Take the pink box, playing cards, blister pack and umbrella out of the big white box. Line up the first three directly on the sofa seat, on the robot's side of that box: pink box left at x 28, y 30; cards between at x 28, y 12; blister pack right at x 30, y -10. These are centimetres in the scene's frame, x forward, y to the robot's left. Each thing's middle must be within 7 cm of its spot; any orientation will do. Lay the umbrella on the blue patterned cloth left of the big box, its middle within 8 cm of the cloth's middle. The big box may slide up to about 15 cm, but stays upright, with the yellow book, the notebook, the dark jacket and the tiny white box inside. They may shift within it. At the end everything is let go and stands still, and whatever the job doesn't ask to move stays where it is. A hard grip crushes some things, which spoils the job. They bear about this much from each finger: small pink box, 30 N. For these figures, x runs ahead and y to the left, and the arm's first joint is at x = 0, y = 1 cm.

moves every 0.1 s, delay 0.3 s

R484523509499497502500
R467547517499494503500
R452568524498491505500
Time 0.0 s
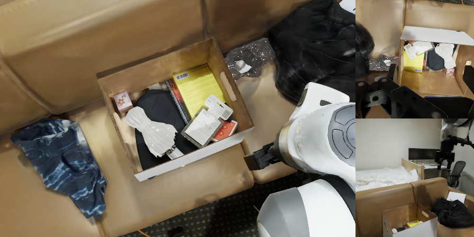C585 R548695246498600497409497459089e592615137

R445580528497489505500
R443583530496488506500
R443581532496488506500
R442579533496488506500
R441577535497488506500
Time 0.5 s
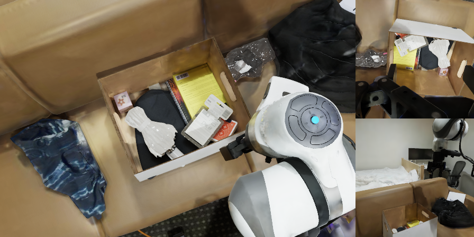C585 R536713252495600496412493452089e587612150

R439576537497488507500
R439577537497488507500
R439579538497488507500
R438580539497488507500
R439581538497488507500
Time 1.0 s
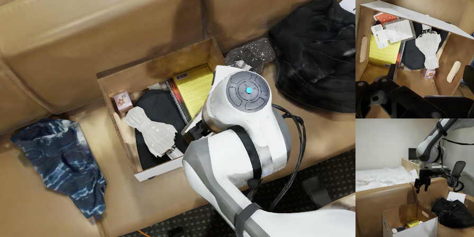C585 R519739260490599491420486442089e574612176

R439581537497488508500
R443583531498490507500
R447584526499491507500
R455585518500494505500
R460584512500497504500
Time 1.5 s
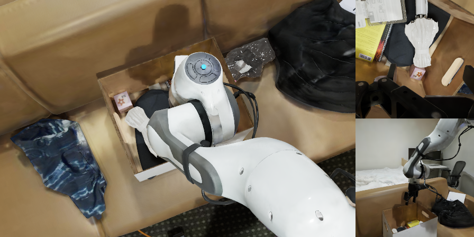C585 R497771271485598484431478431089e555629206

R466583505501499503500
R470581501501499503500
R473580498501499503500
R474580497501500503500
R480556501502500503500
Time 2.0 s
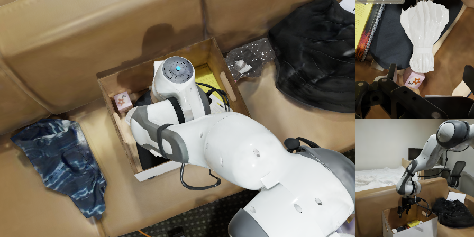C585 R485803273483597481436475428089e544653223

R485533505502500502500
R488512509502500502500
R490499510502500502500
R493495509
R495496506
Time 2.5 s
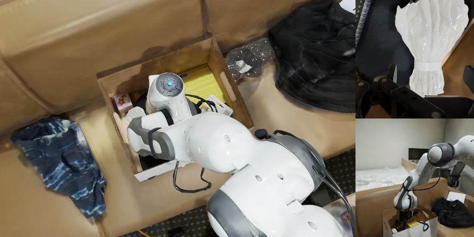C585 R480826269483597481436474428089e538672228

R497498503
R499499500
hold
hold
hold
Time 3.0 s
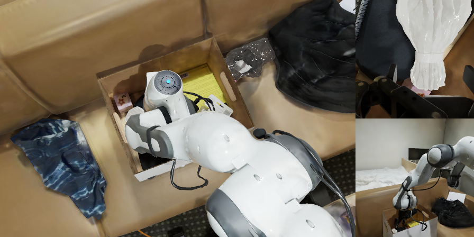C585 R477826272481597482436474428089e538673228

R502500500
R502500500
R502500500
R502500500
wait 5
R495514497
R489528495
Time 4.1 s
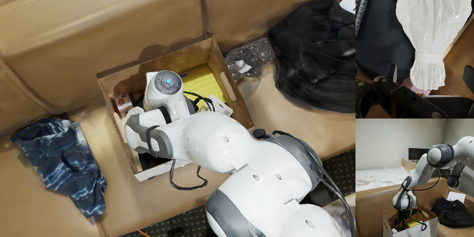C585 R477826271481597483436474427089e537674228

R484542493
R480551495
R480551498
R481548501
R484542503
R486536505
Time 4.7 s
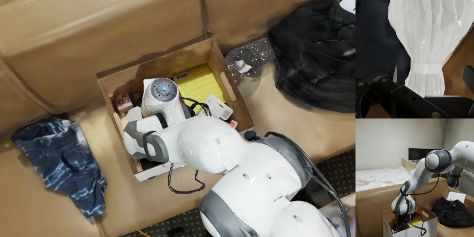C585 R475835267482597482438474426089e535680227

R489525507
R491516508
R493509508
R494505507
R495504505
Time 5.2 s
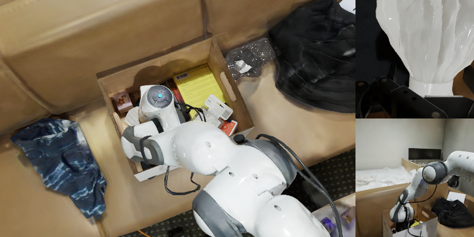C585 R472847265482597482438474426089e532693226

R496504504
R497504503
R498504501
R500502500
hold
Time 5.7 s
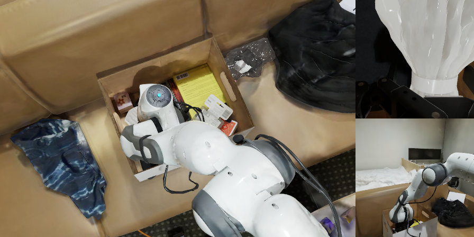C585 R470848267480597483437474427089e532695226

hold
R501498499
R501498499
R501499499
hold
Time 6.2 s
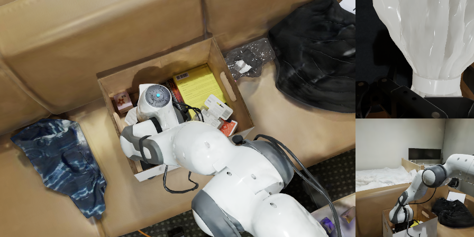C585 R469849267481597483436475427089e532697226

hold
hold
hold
R501499500500499500460
R501499500500499500460
R501499500500499500460
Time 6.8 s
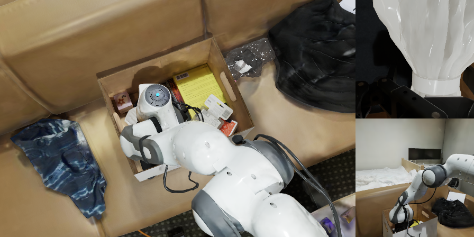C585 R470849267481597483436474427089e532697226

R500498500500500501460
R500498500500500501460
R500498500500500501460
R501500500500500500460
R502500499500500500460
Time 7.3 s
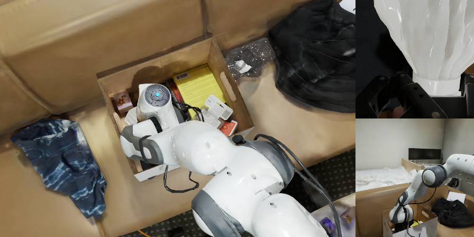C585 R470849267481597483437475427053e532697226

R502500499500500500460
R502500499500500500460
R502500499500500500460
hold
hold
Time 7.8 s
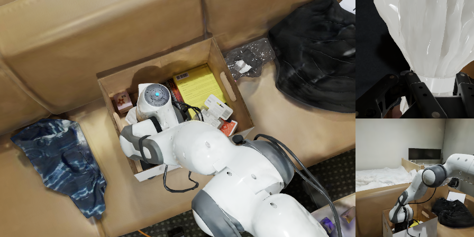C585 R469849267481597483437475427041e532696226

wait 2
R501490504
R501480509
R500460513
R498442517
R496423515
R495410510
R496404506
R497402503
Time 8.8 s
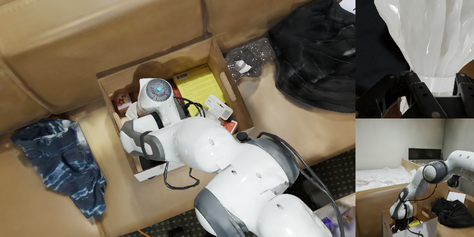C585 R470841272480597484436475427040e533690227

R499403502
R499405502
R499406502
R499407503
R498407504
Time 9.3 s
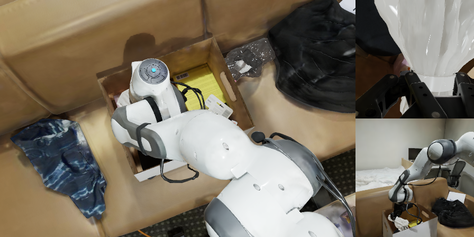C585 R468810277479596483438474426040e537666225

R497407504
R497432502
R497458499
R497480497
R496493497
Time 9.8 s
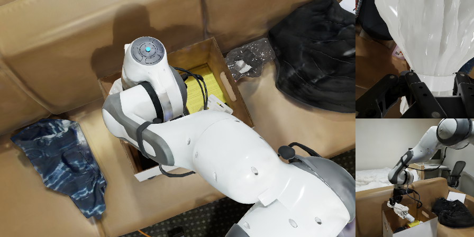C585 R468779280480596483438474426040e542647218

R494495498
R492493501
R491492502
R491492502
R493493501
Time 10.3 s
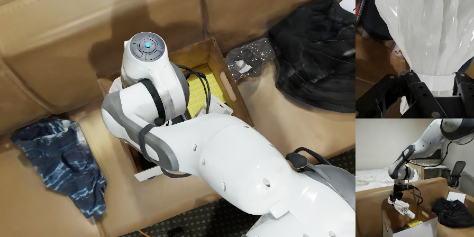C585 R469773279481597482437474427040e544643215

R496496501
hold
hold
R502502501
R501502501
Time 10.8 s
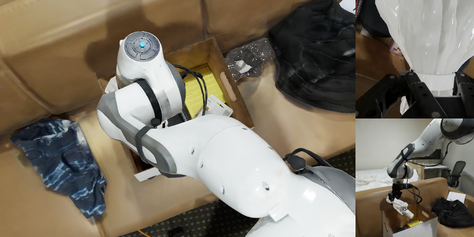C585 R467770280481597483437474427040e544642215

hold
hold
hold
hold
hold
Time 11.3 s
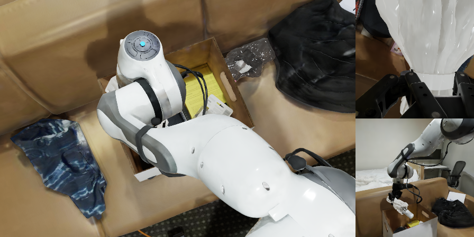C585 R467770280481597483437474427040e544642215

R483500490500511502490
R467499480500523503490
R453498471501533505490
R446497464502538506490
R448496462502540506490
R452493464502541506490
R455491466502542506490
R457491469501542506490
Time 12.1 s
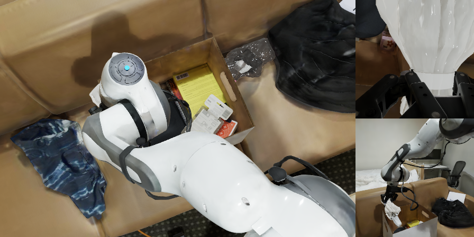C585 R452771272474596490418473449040e538642210

R460494471501542507490
R462498473501542507490
R466505477502543507490
R468513480502543507490
R467525482503540507490
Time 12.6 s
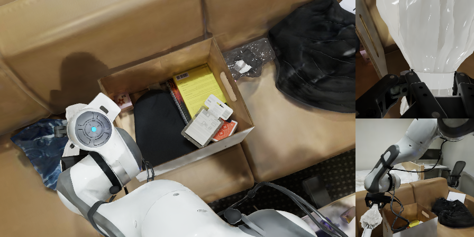C585 R434770260469595505405469490040e529643198

R464534484503538507490
R465553488503532506490
R466568492503526506490
R474582499503521506490
R481589506504519505490
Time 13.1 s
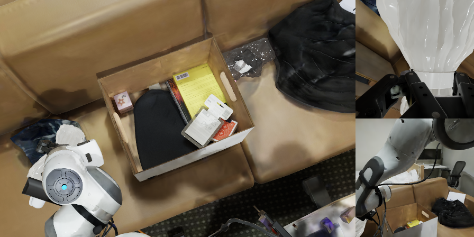C585 R420775246472593523415465540040e515651178

R487592510504517505490
R488591510504516506490
R488587508503515506490
R488584507503514506490
R488573507502510506490
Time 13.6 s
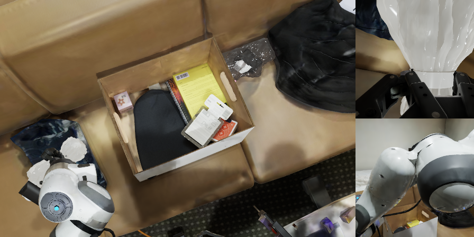C585 R415803242478593531429463560040e505676170

R490565506501506505490
R492555506500503504490
R493547507500502504490
R495543509499502503490
R496541509499502503490
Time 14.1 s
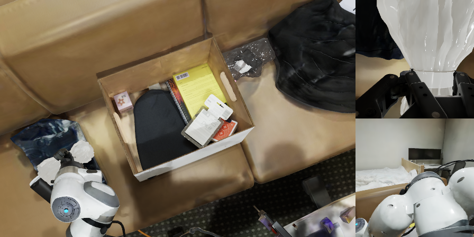C585 R414830241480591536438459567040e503703169

R499532509498502502490
R501524507498502502490e511526519
R502518505498502502490
R502514503498502501490
R503512502497502501490
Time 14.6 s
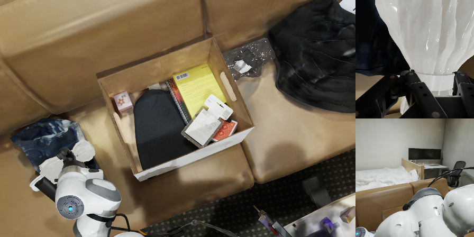C585 R412842243478590538439457567040e507717173

R504511502497502501490
R505510502
R504508502
R503506501
R503504500
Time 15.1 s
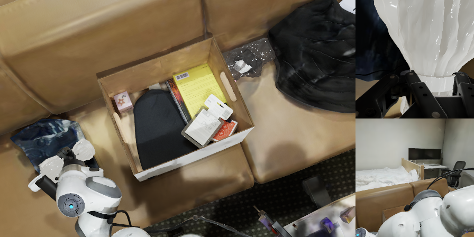C585 R411844243478590537440458568040e508720175

R502502499
R502501499
R502501499
R502501499
R502500499
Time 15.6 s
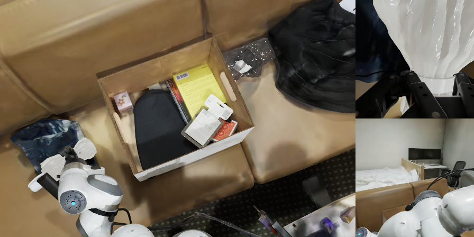C585 R412845244478591536441458569040e509721177

R501500499
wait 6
R501499499500499500540
R501499499500499500540
R501499499500499499540
R500498500500499499533
R501498501500500499524
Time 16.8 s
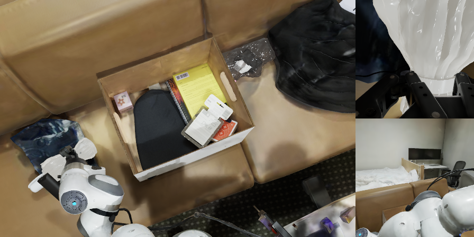C585 R412846244477590536441458569043e509722177

R501498501500500499515
R500497502500500500506
R499496502
R498496502
R498496502
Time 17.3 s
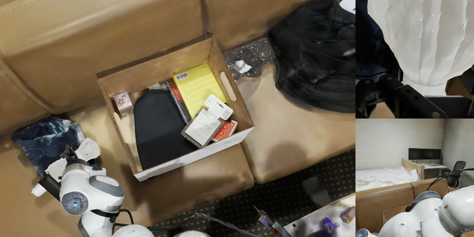C585 R413846243478591536440458568080e509721176

R499498502
hold
hold
hold
hold
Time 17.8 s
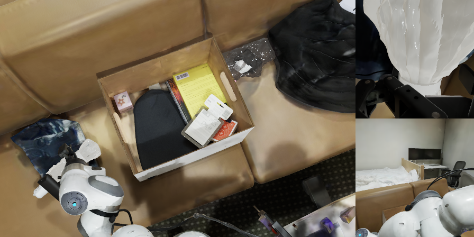C585 R412845243478590536440458568080e508720176

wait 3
R505477491
R510455482
R515431476
R519415471498499498500
R523404478495492497500
R531403489491486497500
R535402501490482497500
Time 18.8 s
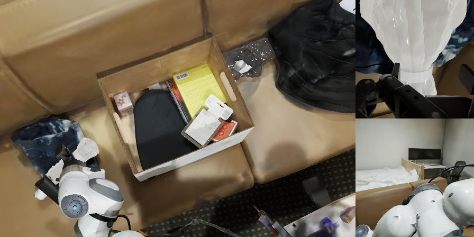C585 R411834242474589537441455567080e505708173

R530398509489479499500
R533398516489477500500
R539402521489476500500
R558422531489475499500
R574440539489475499500
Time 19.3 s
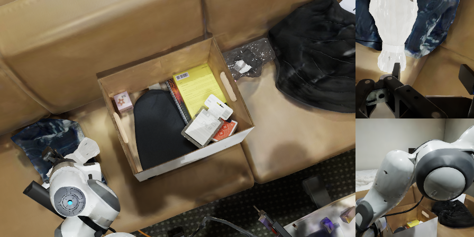C585 R413804240469592525430460559080e506673177

R587466546490477499500
R593485550491479500500
R593497550491482500500
R590502549491483501500
R585504549490484501500
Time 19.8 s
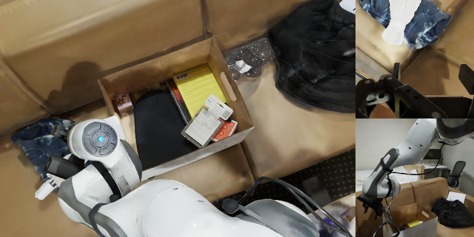C585 R429774252462592501415464539080e529644201

R582504550490484502500
R570520550493483503500
R557535552497482504500
R528560544505484506500
R505580537511487507500
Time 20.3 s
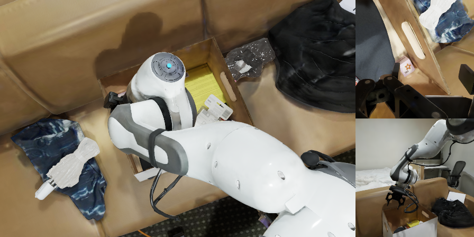C585 R464774270464591482407467518080e550640216

R484591527515490507500
R473593522516493507500
R470591521516494507500
R471590524517494507500
R472590527517495507500
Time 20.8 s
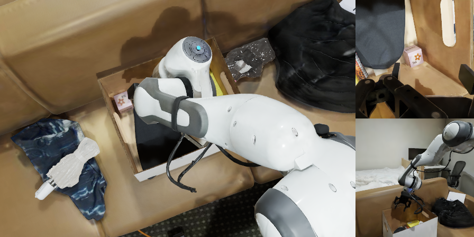C585 R475793281460590481410458492080e555653229

R473591527517495507500
R473592527517495508500
R473594527517496508500
R483573526513499506500
R494552525509502503500
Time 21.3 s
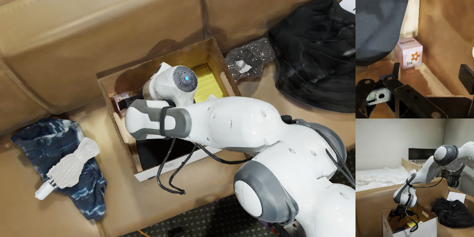C585 R463820282453588493417453471080e550679236

R502532523505503501500
R505518521503503500500
R506512518503503499500
R508512514502503499500
R509513509501503498500
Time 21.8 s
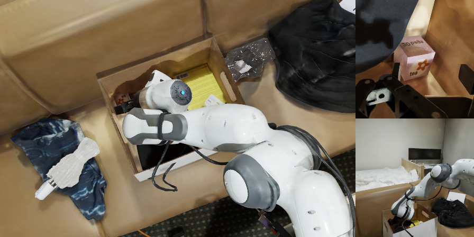C585 R456838285447585501422451462080e548703236

R508512506500502498500
R506508504
R503503502
hold
R499498499
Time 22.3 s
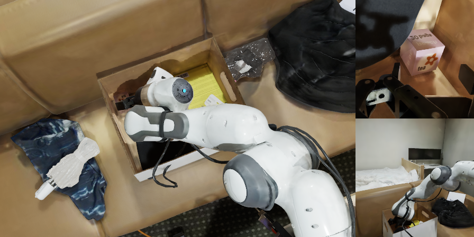C585 R457841288447585503421452462080e549706236

R500498499
R501498499
R502498499
R502498499
R502498499
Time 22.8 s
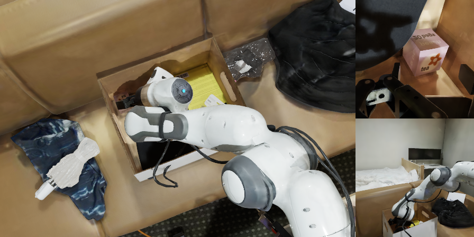C585 R457842289448585504420452463080e548707235

R501497499
R501498498
R501498498
R501499497
R501499496
R501500497
R501500497
hold
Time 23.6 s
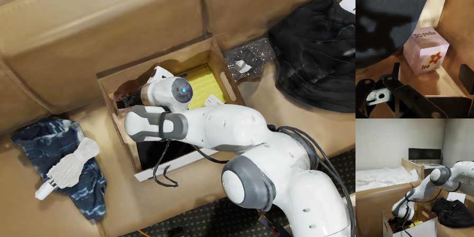C585 R457841289448585504420453463080e548706235

hold
hold
hold
hold
R496507501500501501487
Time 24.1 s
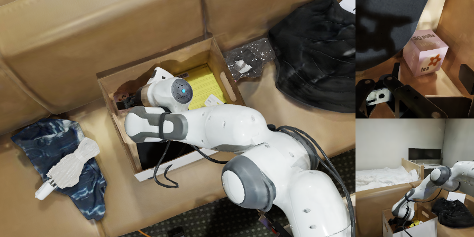C585 R457841289448585503420453463080e548706235

R491513501501501501487
R487519501501501501490
R483525502
R482527505
R483528507503501501500
R485527509503501501500
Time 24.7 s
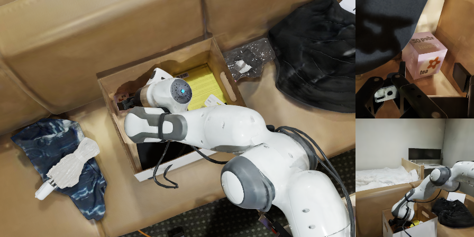C585 R456843287448585502420452463067e547707235

R486526509503502501500
R490520510503502501500
R492516509503502501500
R493511507
R494509505
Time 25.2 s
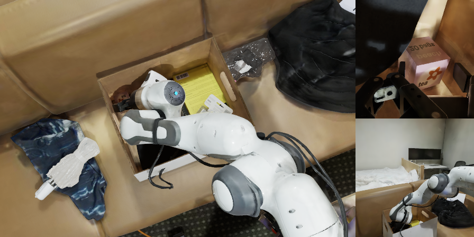C585 R452849287448585502420453463067e544715230

R494508504
R494507504
R495506504
R495503504
R495500504
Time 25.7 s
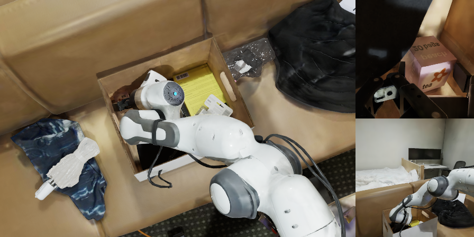C585 R452851288448585503420453463067e543718229

R496498504
R496497503
R497496503
R497496502
R497496502
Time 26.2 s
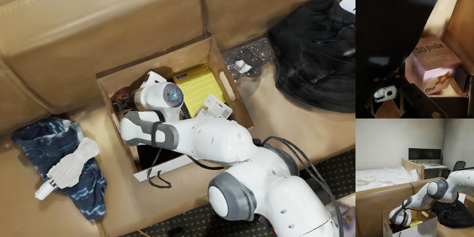C585 R451853288448585505420453462067e542721227

R497496502
R497496502
R497496502
R497496502
R497496501
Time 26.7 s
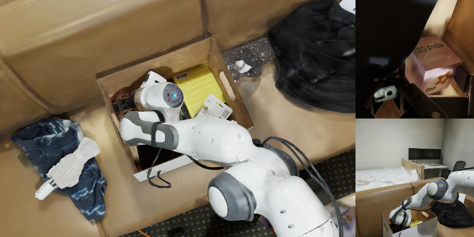C585 R451853289448585505420453462067e542722227

R497496501
R497496501
R497496501
R497496501
R497496501
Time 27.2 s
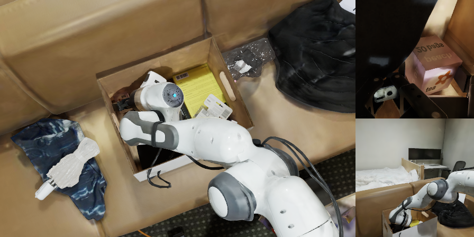C585 R451853289448585505420453462067e542722227

R497496501
R498495500504494500490
R499494498507487500490
R500494497511481500492
R504496496513478499500
R506498493514476499500
R507499491515475499500
R507500490515474499500
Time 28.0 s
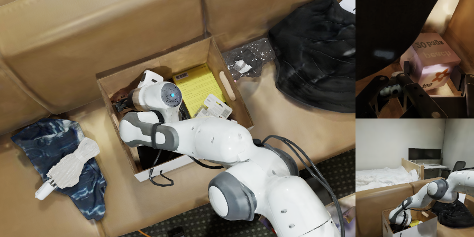C585 R450852289448585505424457452057e542722227

R508500491515474500500
R508500492515474500500
R509499494515475500500e508493508
R509499496516475500500e508493508
R510499497516476500500
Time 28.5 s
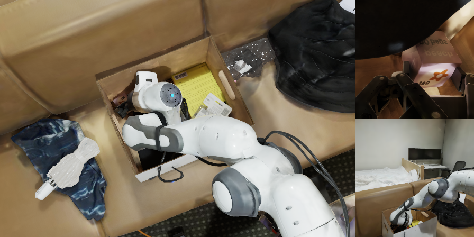C585 R450852288449586504441468426058e544721228

R510498500515479500500
R510497502514481500500
R508497504507493500500
R506496506501505499500
R504496507497514499500
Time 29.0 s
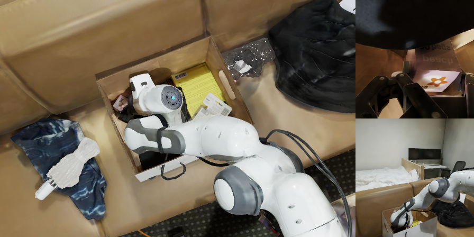C585 R450853285449586503464482408058e545722229

R504497507494520498500
R507498507495515497500
R507497507498509497500
R506495506500505498500
R505495506500503499500
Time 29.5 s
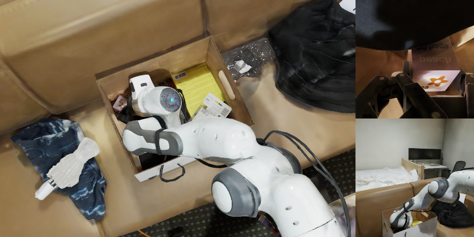C585 R450853286449586505457480412058e544721228

R505495505
R505495505
R505495504
R505497503
R506499500
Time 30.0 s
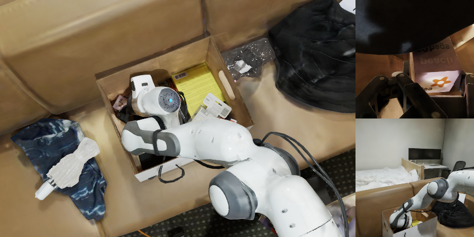C585 R450853286450587506452479415058e543721227

R506500499
R506501499
R505502499
R504502499
R503502499
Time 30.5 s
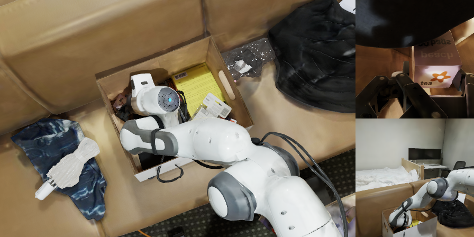C585 R450852287451587508451479416058e542719228

R502501500
hold
hold
hold
hold
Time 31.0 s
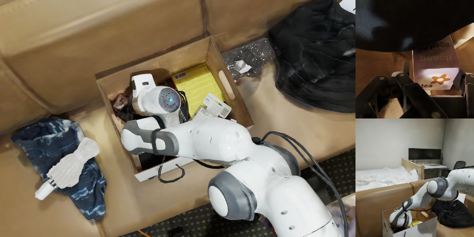C585 R451852287452587507451480416058e542719228

hold
R499500499500500500491
R499500499500500500491
R499500499500500500492
hold
hold
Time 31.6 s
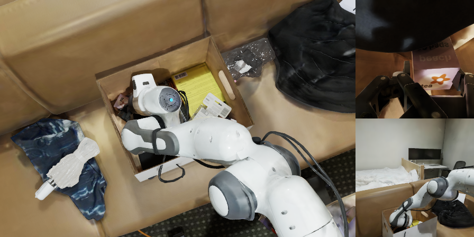C585 R452852287452587507451480415053e542719228

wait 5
R501492502
R503482503
R505473503
R507465502
R512453499499500499500
R517444497498500497500
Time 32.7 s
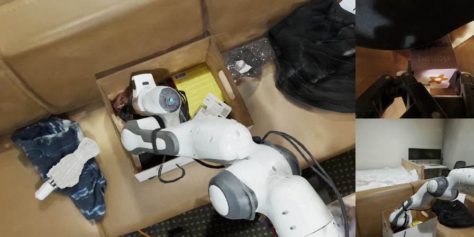C585 R451851287451587507451480415048e542717229

R524433490496499495500
R532427483495499492500
R536424475493499490500
R539424469492499489500
R537423463491499489500
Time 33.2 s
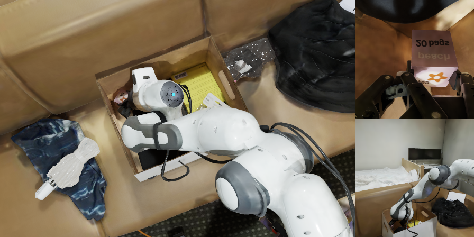C585 R454835289452587508452481415048e545700234

R535422461492499490500
R530422459492500491500
R526422457493500491500
R522422456494500492500
R519422457494500492500
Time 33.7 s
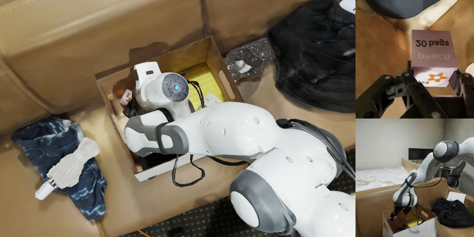C585 R463809284460591502452481414048e548669232

R517422458494500493500
R515422458495500493500
R510443466496501495500
R506464475497501497500
R502483482497501498500
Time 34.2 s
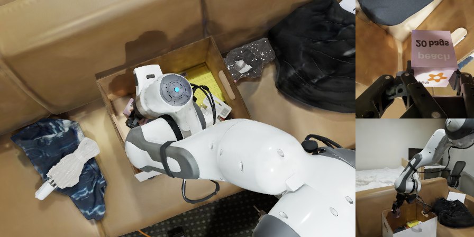C585 R469785274466594498452481414048e552644222

R498495487497501499500
R495498490497501499500
R493497492497502500500
R492496494
R493495497
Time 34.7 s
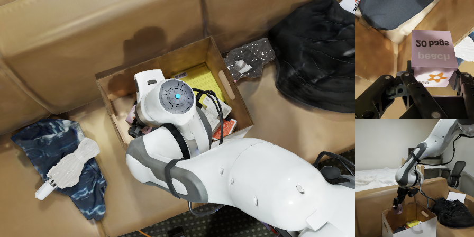C585 R473771268470595497452482414048e555633212

R495496499
R497497502
R498498502
R499499502
hold
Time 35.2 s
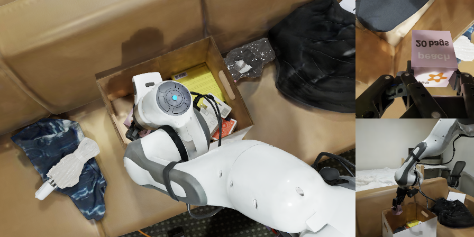C585 R472771265470595495450480416048e555632211

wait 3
R505500476503492499500
R510498451506484498500
R515496430509477497500
R520493420512473497500
R525491418514472496500
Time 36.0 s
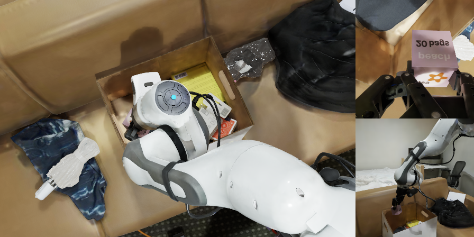C585 R471770265470595494451479415048e555632211

R528491420515471496500
R528494422516470496500
R528496423516470497500
R525513431515470498500
R523527438515471498500
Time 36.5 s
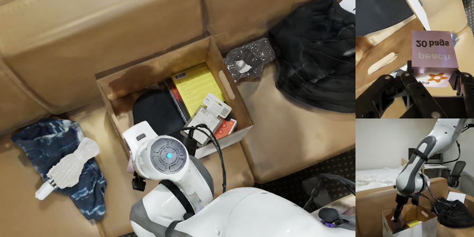C585 R475770233476597493480488403048e556624199

R517548457512476499500
R511563470509482500500
R504575482506486501500
R501585490505488501500
R499589496505488501500
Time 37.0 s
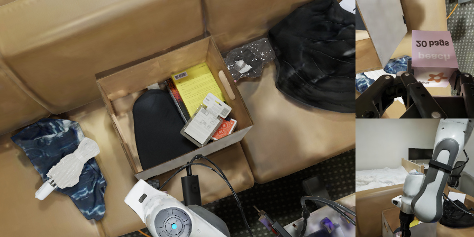C585 R482776210482598500511501401048e552621187

R496592500505487501500
R495592500505486501500
R494593500505486501500
R494590500506485502500
R494588500506485502500
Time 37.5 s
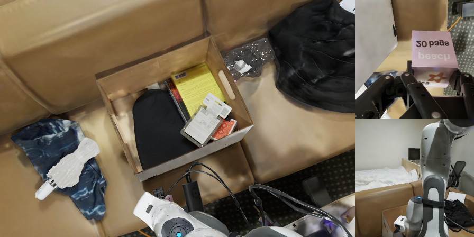C585 R486805203484599502523506403048e527641192

R495578501505488502500
R494568501504491503500
R494555503503493503500
R494545504503494503500
R495539504503494503500
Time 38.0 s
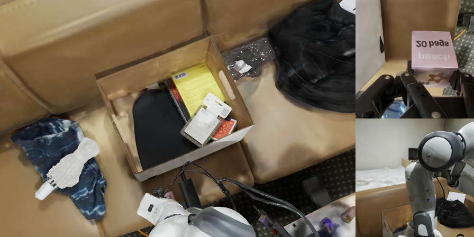C585 R486833202486599504534508406048e512669195

R496536503503494503500
R501530504503495503500
R507524506503495503500
R512518507503495503500
R515514508503495503500
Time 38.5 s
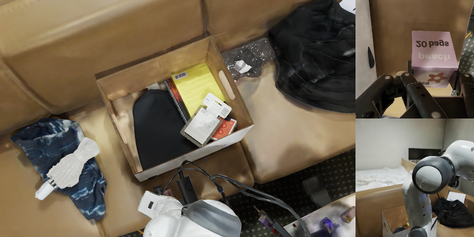C585 R485848202486599504535509407048e509684196

R511510507502495503500
R507508507502495503500
R504506506502494503500
R502505505502494503500
R501504503501495503500
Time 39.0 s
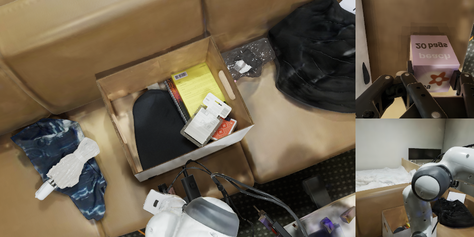C585 R488853203486599505535510407048e509689196

R500504502501495503500
R501504501501496503500
R501503501501497502500
R500502500
hold
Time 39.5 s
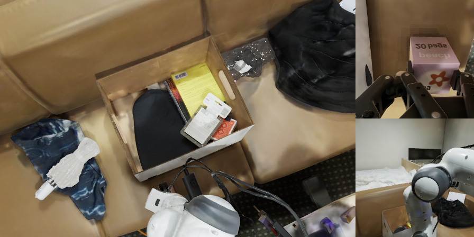C585 R489853205484599506537511408048e510691197

hold
hold
hold
hold
hold
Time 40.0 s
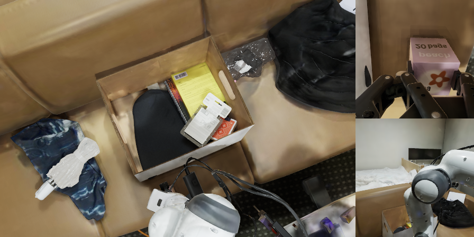C585 R489854205482598506539513409048e510692198

R502499498
R502500498
R502500498
R502499498499500499519
R502499498499500499519
R502499498499500499517
R502499499499500499508
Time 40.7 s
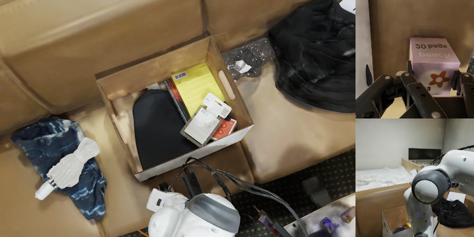C585 R489854205482598506539513409049e510692198

R502499499
R502499499
hold
hold
hold
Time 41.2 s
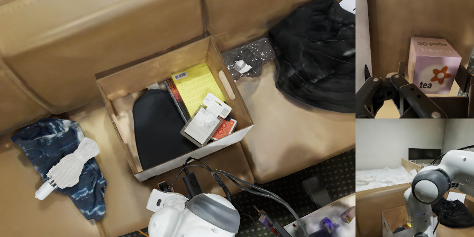C585 R489854205482598506539513409068e510692198

hold
hold
hold
R499498500
hold
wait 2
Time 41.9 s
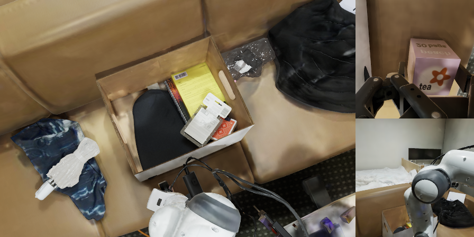C585 R489854205483598505539512409068e510692198

R504478498
R508456497
R509431498498504497500
R508413500496507495500
R507400501493511491500
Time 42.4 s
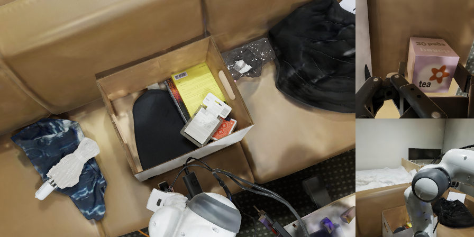C585 R490852205483598505539511409068e511688198

R506392502491515488500
R506388503491517486500
R506387503490518485500
R505389503490519485500
R504391503490519486500
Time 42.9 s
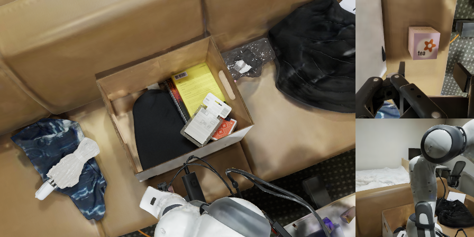C585 R491824205492600498532501405068e519659199

R503404513492523486500
R502417523494526485500
R499441530500532486500
R494462535505536486500
R492481540508538486500
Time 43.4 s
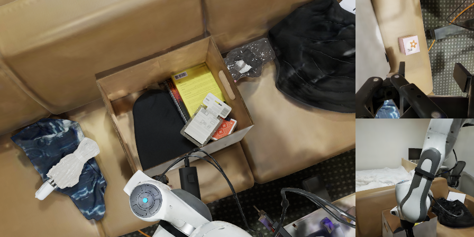C585 R494785209513598485509484402068e543626190

R492493545511538485500
R491500551512538485500
R490505555512538484500
R489509557512538484500
R488511560513538483500
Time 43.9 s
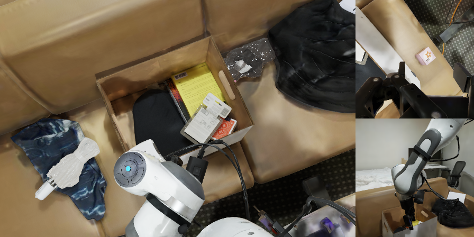C585 R499770223524595483463492407068e551621187

R488512560513538483500
R487513560513537482500
R487517556513537482500
R486520553513537482500
R486529549514537482500
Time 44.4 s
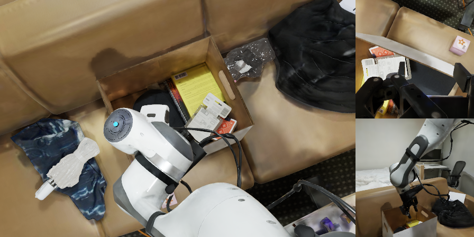C585 R503769243535592480425515436068e545628195

R485536546513537482500
R485556540513536483500
R484574535512535484500
R484588525511533485500
R484596518510531486500
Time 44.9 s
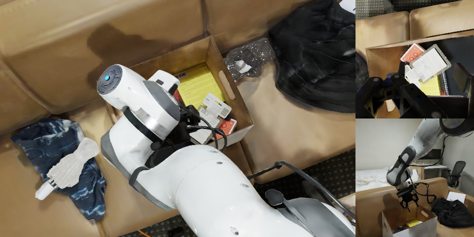C585 R506772259544586475411538475068e537639204

R484598513510529487500
R484597511510528488500
R484595511510528488500
R484595511510528488500
R483571509508520492500
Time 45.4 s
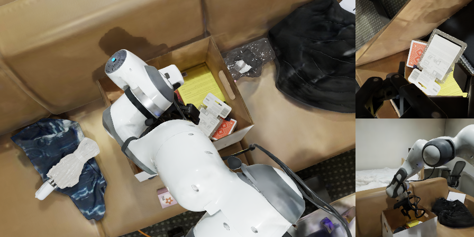C585 R509800267549580465421558520068e527667215

R482549506505511496500
R480528503503505499500
R478514501502503501500
R479509499502502502500
R482509498502502502500
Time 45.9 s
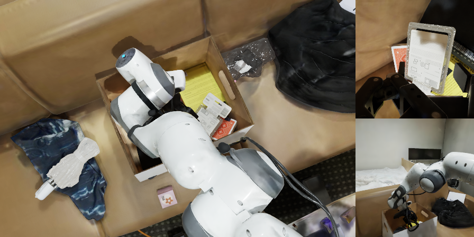C585 R510824270550576459437565543068e526694221

R486510498
R490508499
R494505500
R497501501
R499498502
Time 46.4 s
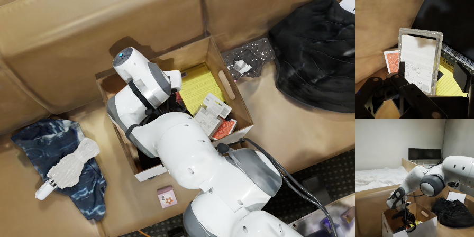C585 R506826270548577458438563546068e526698221

R500497502
R501498501
hold
R501499499
R501499499
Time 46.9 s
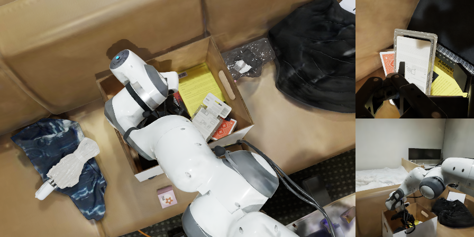C585 R505827270548578460437563546068e526700220

R501499499
R501499499
R501499499
R501499498
R500499498
R500499498
R499499498
R499498498
R502509495502500497488
R505519492504500494488
R509527490504500492490
R512533489503499491500
R516533491502498491500
R517530494502497492500
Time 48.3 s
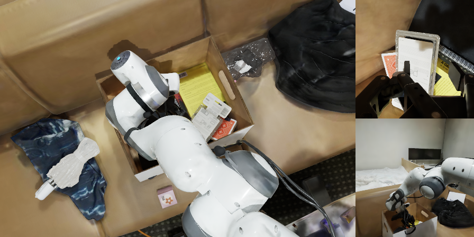C585 R506829269549577459439564547056e526701220

R518525496501497493500
R517520498501497494500
R512513502502497495500
R507509505503497495500
R504505508503497496500
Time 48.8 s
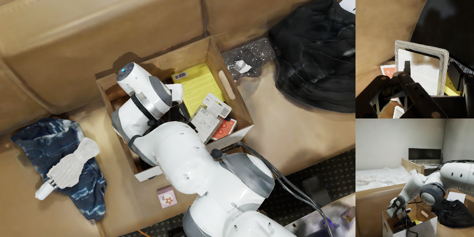C585 R511838262553573457444569546055e526707219

R503504509503497496500
R503504509503497496500
R504505508503497496500
R503505507503497497500
R500504506502498498500
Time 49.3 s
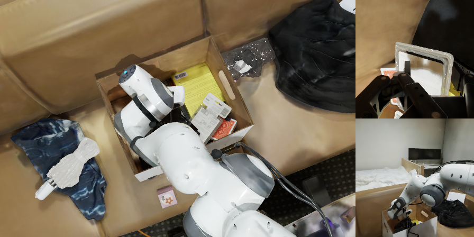C585 R513839261554572456445570546055e526709218

R498501505
R497499504e501500501
R498498502
R498499500
R499499498
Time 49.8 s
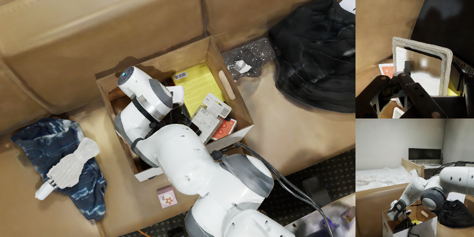C585 R514841262558571459446571546055e527713218

R499500497
R499500497
R500500498
hold
hold
R500499500500500501460
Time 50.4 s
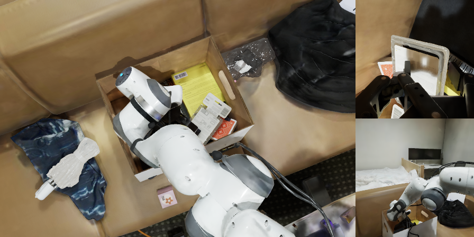C585 R514841263558571460446571546055e527713218

R500499500500500501460
R499498499500499501460
R499501500501499501460
R500505499501499501464
R501508499501499502468
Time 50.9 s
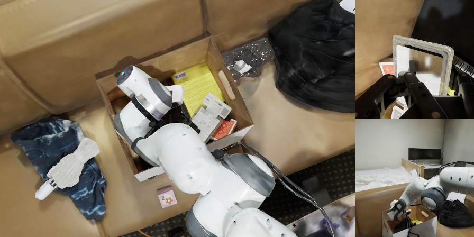C585 R514840263558570459447571546044e527713218

R501509499501499502468
R501509499501500502468
R501509499
R501509499
R501509499
R501509499
R501503498
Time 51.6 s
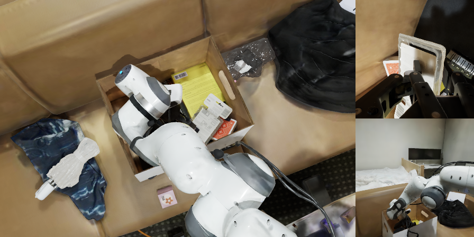C585 R514838263558570459447572546032e527712219

R501498498
R501492497
R501487496
R500480496
R500474496501499500470
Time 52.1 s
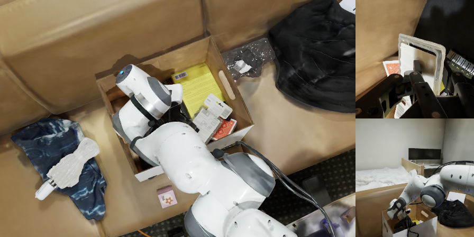C585 R514838263558570459447571546032e527710219

R493463502501499500473
R486453507501498500476
R483441513501497501479
R484430515500496500484
R494418513499493498484
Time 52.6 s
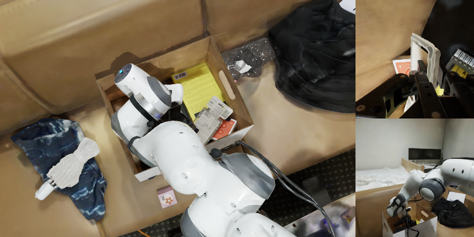C585 R513832262557570458447571547021e525702219

R502410512498490498484
R507406510498488498490
R509404508497487497490
R511403506497487497490
R511404505497487498490
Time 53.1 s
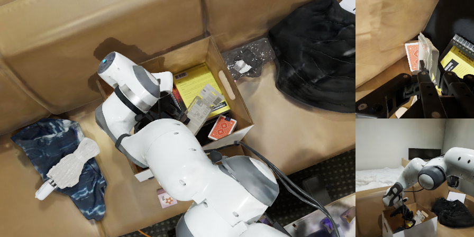C585 R506812269557573463443568546015e523688217

R511406505497488498490
R511406505497488498490
R510431501497492498490
R509456498498495498490
R509477496498497498490
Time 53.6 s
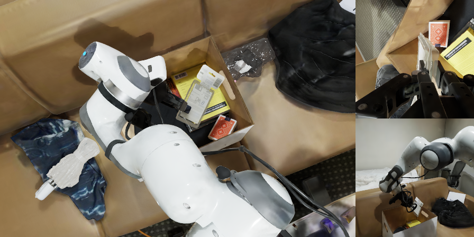C585 R507778275563573474437568536015e524666212

R510489496498498497490
R508491497498498497490
R506490499498498498490
R504490500e502496499
R502491500
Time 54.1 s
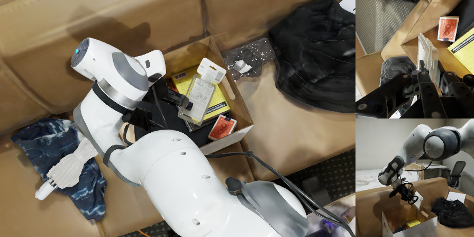C585 R508766275565572476435569533015e526657208

R501493500
R499496499
hold
hold
R499502500
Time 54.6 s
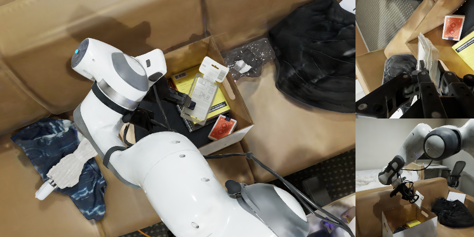C585 R509764275566571476436570531015e525656208

R499502500
hold
hold
hold
hold
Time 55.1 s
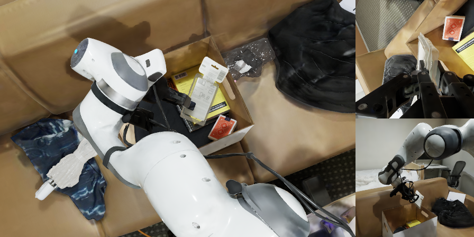C585 R509763275566571476436570530015e526656208

hold
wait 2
R523501487501495498490
R547502473502490496490
R567503459502486495490
R578503448502484496490
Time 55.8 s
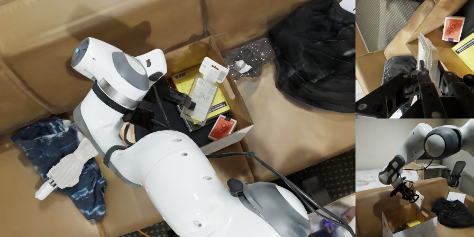C585 R510763275566571476436571530015e526654207

R584500442502483496490
R587499440502484497490
R587499440502484498490
R586500441502484499490
R584506442502483499490
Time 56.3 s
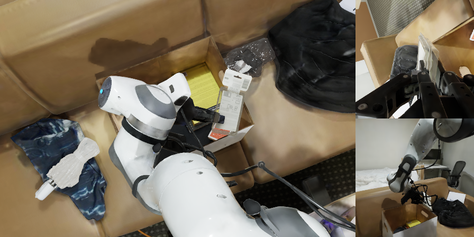C585 R532765264576564490439577519015e531641199

R581512443502483499490
R570532450502484499490
R559548456502485499490
R542566469502487499490
R529577482502488498490
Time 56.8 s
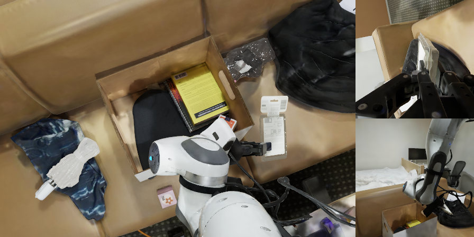C585 R562767246582557509443582505015e541628190

R520586493503490496490
R515591500503490495490
R513595504504490494490e430607515
R512598507504490494490e438614510
R512599508504490495490
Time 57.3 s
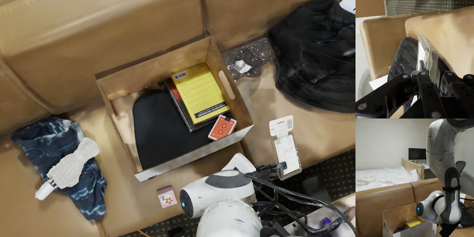C585 R575790234579556523443582495015e531638192

R513599509504489495490
R513593510505490496490
R512587510505490496490
R509574511504493498490
R507563512504496499490
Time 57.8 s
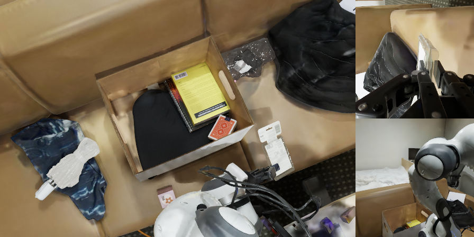C585 R578822232579552534449585488015e512672196

R506551514503498500490
R506542514503499500490
R506538511503500500490
R508536509503502500490
R509526507503502500490
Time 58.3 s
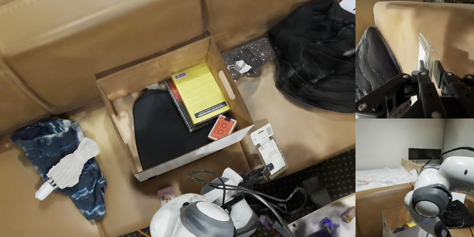C585 R579844232577549540452587485015e508698194

R510516507503503499490
R511507507504503499490e505512505
R510502507504503499490
R510500507504503499490
R510499507503503499490
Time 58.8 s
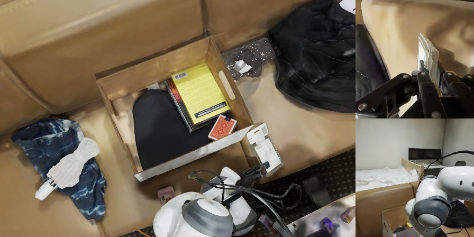C585 R578856233576550542452586484015e510708194

R510499506502502499490
R507500505
R504500504
R501499502
R500499501
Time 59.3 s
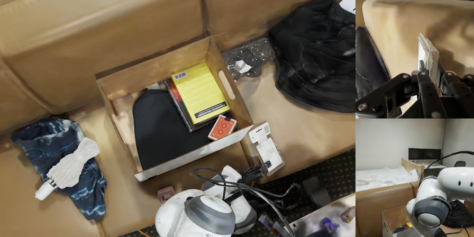C585 R580856234577549541452587487015e511709195

hold
R499499500501500500525
R499499500500500500525
R499499500500499500524
R499499500500499500516
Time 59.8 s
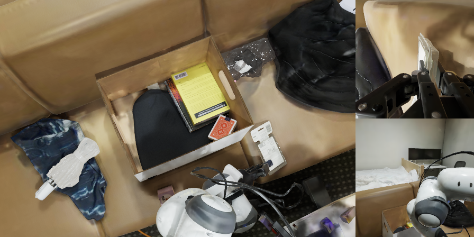C585 R581856235577548541452587488015e511710196

R499499500500499500507
hold
hold
hold
hold
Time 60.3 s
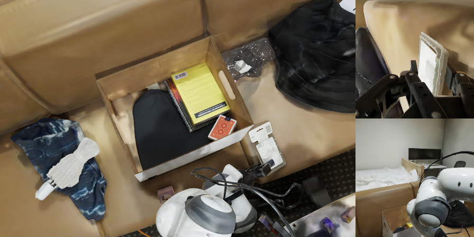C585 R581856235577548541452587488040e511710196

hold
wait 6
R488498495
R477496490
R465488486498500501500
R457479483496499501500
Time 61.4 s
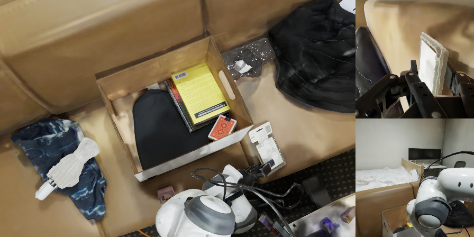C585 R581856235577548542452587488040e511709195

R462458487485497505500
R471438490474495509500
R478420494465494513500
R483407496460494516500
R486405497459492517500
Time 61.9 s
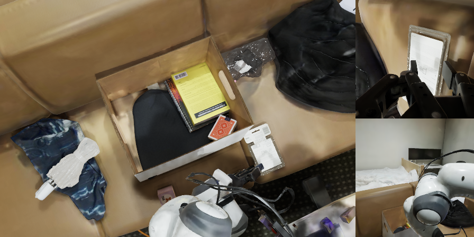C585 R570854231575552542450585485040e509704193

R485406497460488517500
R484411498462483517500
R482418499465480517500
R485439498475483513500
R484443500477484513500
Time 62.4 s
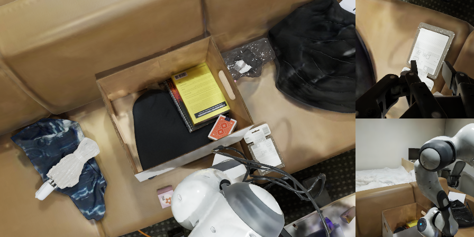C585 R562826232559579517440557444040e522663207

R487457499483487510500
R486454502481486510500
R491459504485487508500
R490449509480483510500
R490444512478481511500
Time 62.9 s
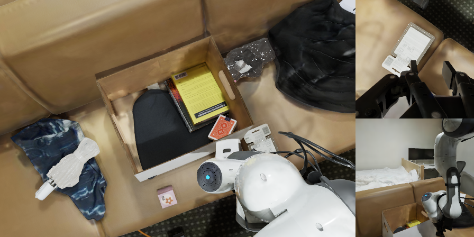C585 R556806231543590500446526420040e548637212

R492450512481483510500e545467476
R489448519478481512500e539473478
R486448523475478513500
R481453531476471511500
R476460539479465510500
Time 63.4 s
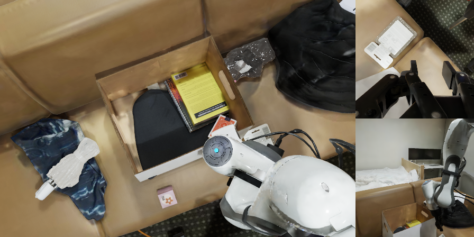C585 R551793233533593484459499409040e562627208

R472471545482462509500
R470479547483461508500
R468489551483460507500
R469496556483460507500
R471503559483459506500
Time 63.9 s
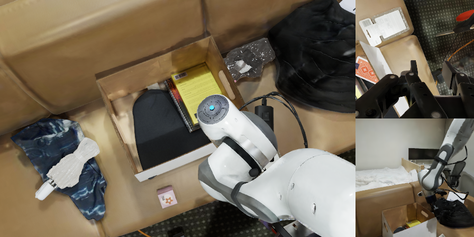C585 R546779241532591472492473404040e569623204

R473508560484459506500
R475515556484459506500
R477520551484459506500
R481539544486466504500
R483556540489473503500
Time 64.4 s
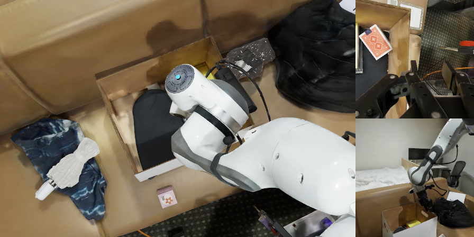C585 R534776258539588472544456422040e565632215

R490572528492480502500
R498581519494485501500
R502586514495488502500
R503586512497489503500
R503584513498489503500
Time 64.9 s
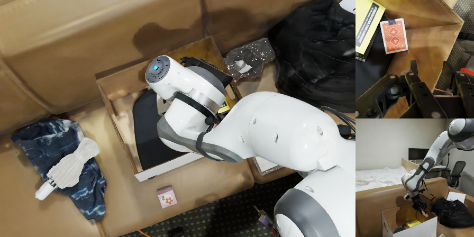C585 R528793267545586475570449450040e561649228

R502583513498489503500
R500558515499491503500
R498535518500494502500
R497514521501495502500
R496502523502496502500
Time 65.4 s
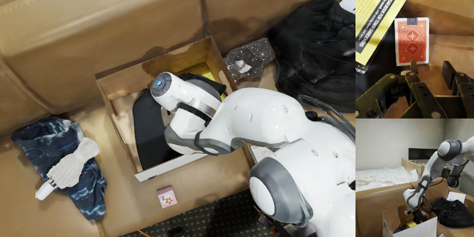C585 R531824264547585475575447461040e556670237

R498498521502496502500
R499498518502496502500
R501499513501497501500
R502500508
R501501503
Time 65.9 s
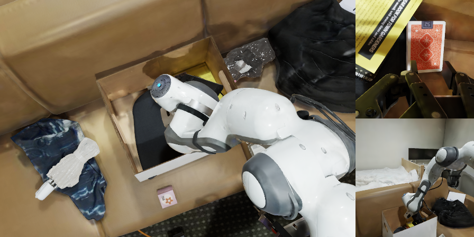C585 R530830265546585476577448463040e555677238

hold
hold
hold
hold
hold
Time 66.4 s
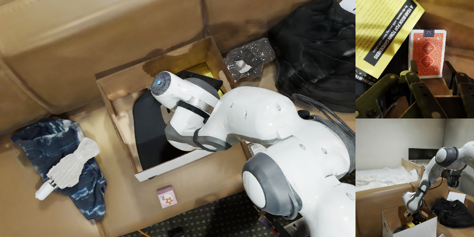C585 R530830269547586478578448465040e555677238

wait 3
R504507497501499499538
R508513494502498497538
R512519492503497496536
R514522490504497494527
R514522490504498494518
R513521491504499495509
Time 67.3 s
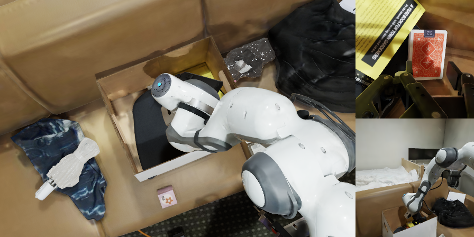C585 R531831268547585479578448466051e555678238

R512519494504500496500
R512518497504500497500
R512517499503501498500
R511517500503501498500
R507512501503501498500
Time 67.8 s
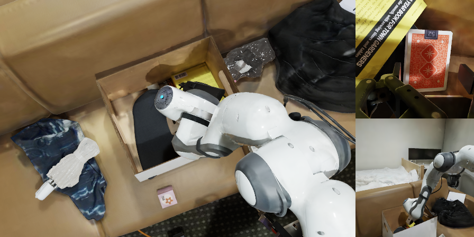C585 R536840264552583482578445469078e553683238

R504507501503501499500
R501503502503501499500
R500501502503502499500
R500501502503502499500
R500501502503502499500
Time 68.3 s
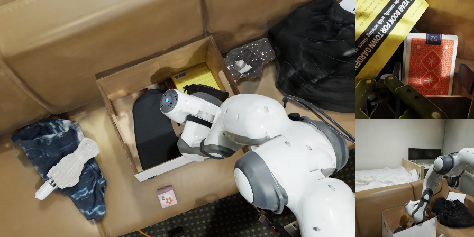C585 R540845263552583482577445470078e553687239

R500501503503501499500
R500501502503501499500
R500501502
R501501502
R500501502
R500501502
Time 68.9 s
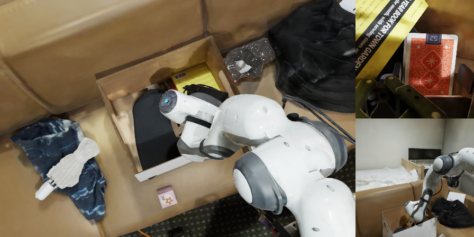C585 R540845263553583482577444469078e553687239

R500501502
R500501502502501500460
R500501502502501500460
R502501502502501499460
R502501501501500499460
R502500501500500499460
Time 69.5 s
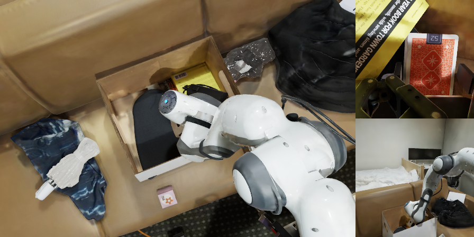C585 R539845263553583483577445468072e552687238

R502500501500500500460
R502500501
R502500501
R502500501
R502500501
R497490504
R492479507
R487462510
R481445513
R477420514
R474400511
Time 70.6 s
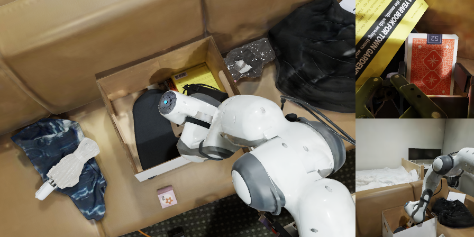C585 R539845263553583484576445467068e552685238

R475388507
R480383500496499500490
R487385490494499499490
R491389484494499499490
R492393483493500499490
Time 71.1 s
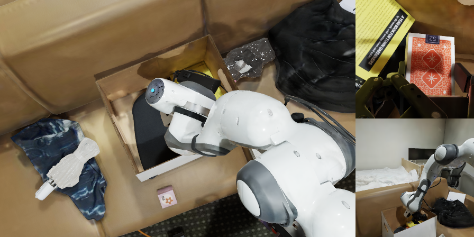C585 R531822273553584488577447464068e552671235

R492394483493499500490
R496422482493499500490
R501450480494499500490
R505475477493499500490
R506489476493499500490
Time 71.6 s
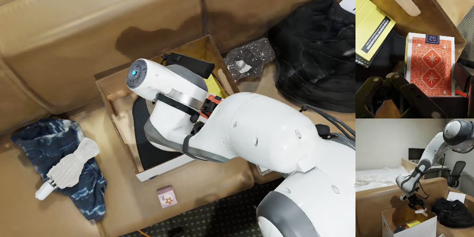C585 R524786276553584488576447463067e555649227

R505492478492499500490
R502490481493499500490
R501489486495500500490
R500489491497500500490
R501492495
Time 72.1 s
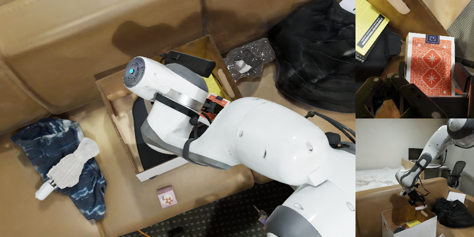C585 R524779274553584486576446465067e557644223

R501495498
hold
hold
R500502501
R500502501
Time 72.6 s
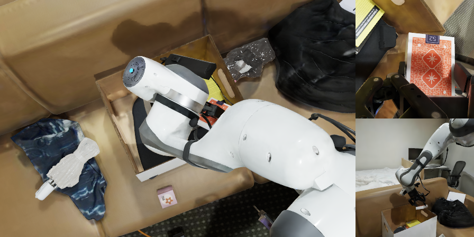C585 R524776271553583483576445467067e558642222

R499502501
R499502501
R499502501
R499502501
R499502501
R499502501
R502501473509505501490
R505499445518510503490
R508496420525514504490
R514489407530515504490
R520491405534516504490
R522496409537517504490
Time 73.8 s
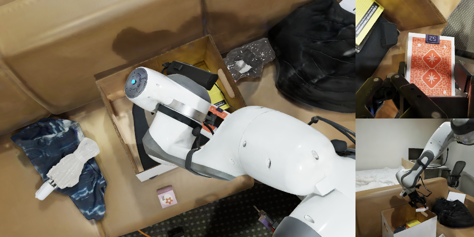C585 R524778266551584484575447461067e558640221

R521519425535516504490
R517540440532514505490
R510563464525512506490
R504580482519511506490
R499592493515510505490
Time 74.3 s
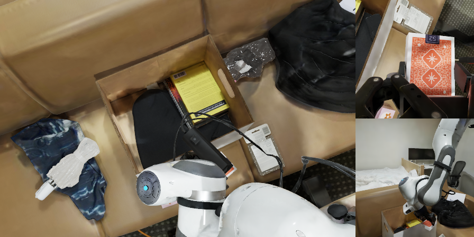C585 R528781229548587509563472428067e556626201

R496600499513510505490
R492605501513509504490
R491606501513509504490
R491604501514508504490
R491602502514507504490e448599501
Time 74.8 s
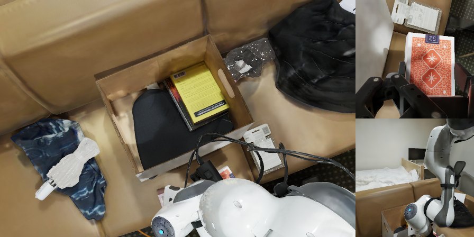C585 R532803221547585523555492417067e543637209

R492589503511505504490
R493576505508502503490
R493561506505500503490
R493549507503499503490
R494542507503499503490
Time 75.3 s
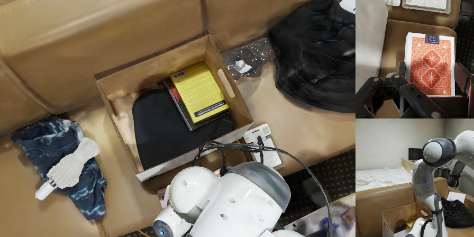C585 R532839219548582530545506411067e524671215

R494539506503499503490
R495529505502499503490
R496520504502498503490
R496513503502498503490
R496508503502498503490
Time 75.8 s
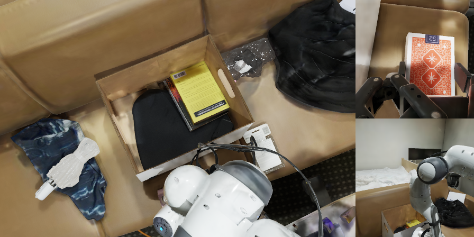C585 R532854220549582531544508411067e521686215

R497506503502498503490
R497506503502498503490
R498505501
R499504500
R499502500
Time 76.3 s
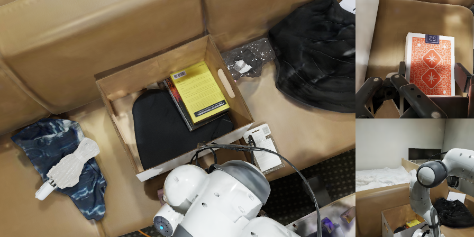C585 R531857221548582532545509411067e521690215

hold
hold
hold
hold
hold
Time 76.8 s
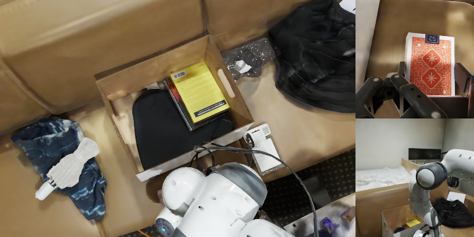C585 R530858221546582534546511412067e520691214

hold
R501500499500500500515
R501500499500500500515
R501500499500500500515
R501499499500501500509
hold
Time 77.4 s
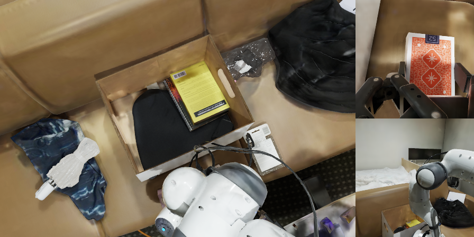C585 R530858221546582534546511412070e520691214

hold
hold
hold
hold
hold
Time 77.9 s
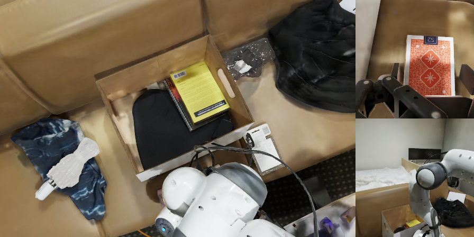C585 R530858221546582534546511412082e520691214

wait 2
R501485500
R500470500
R500450499
R500435498
R501422496
R503415494
R505411493
R507409492
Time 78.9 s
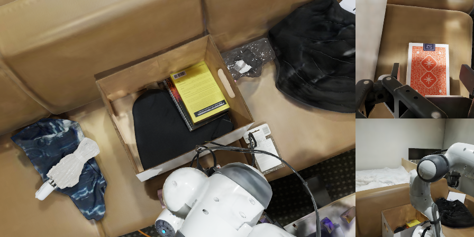C585 R530849221545583534545512412082e521681214

R507431495499498497500
R507453498500498497500
R507473500500498496500
R506487500500498496500
R504493501499499496500
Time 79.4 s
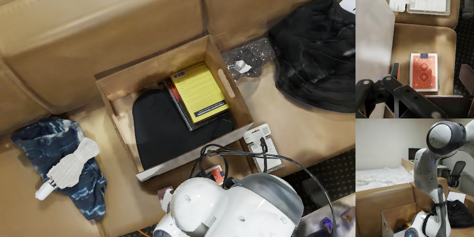C585 R530823219544584533544513411082e527657210

R502494502499499496500
R500494502500499497500
R498495503
R498497502
R498499501
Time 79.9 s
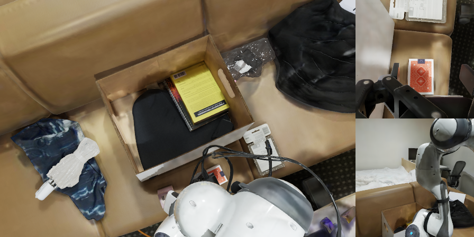C585 R532819218546583533545511411082e529652209

hold
hold
hold
hold
hold
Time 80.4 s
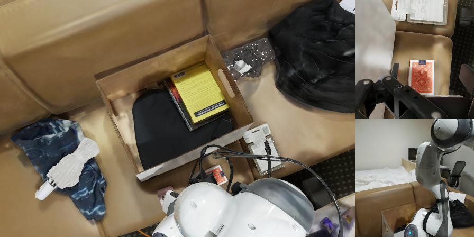C585 R531818219546582534545511412082e529651209

hold
hold
hold
hold
hold
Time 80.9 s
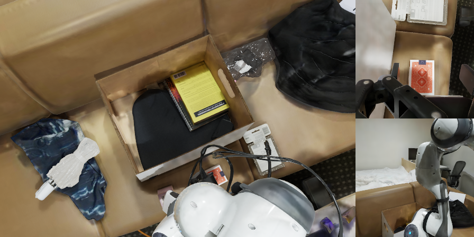C585 R532818219546582534545511412082e529651209

hold
hold
hold
hold
hold
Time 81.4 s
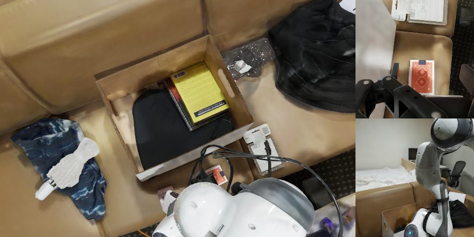C585 R532818219546582534545511412082e529651209

done
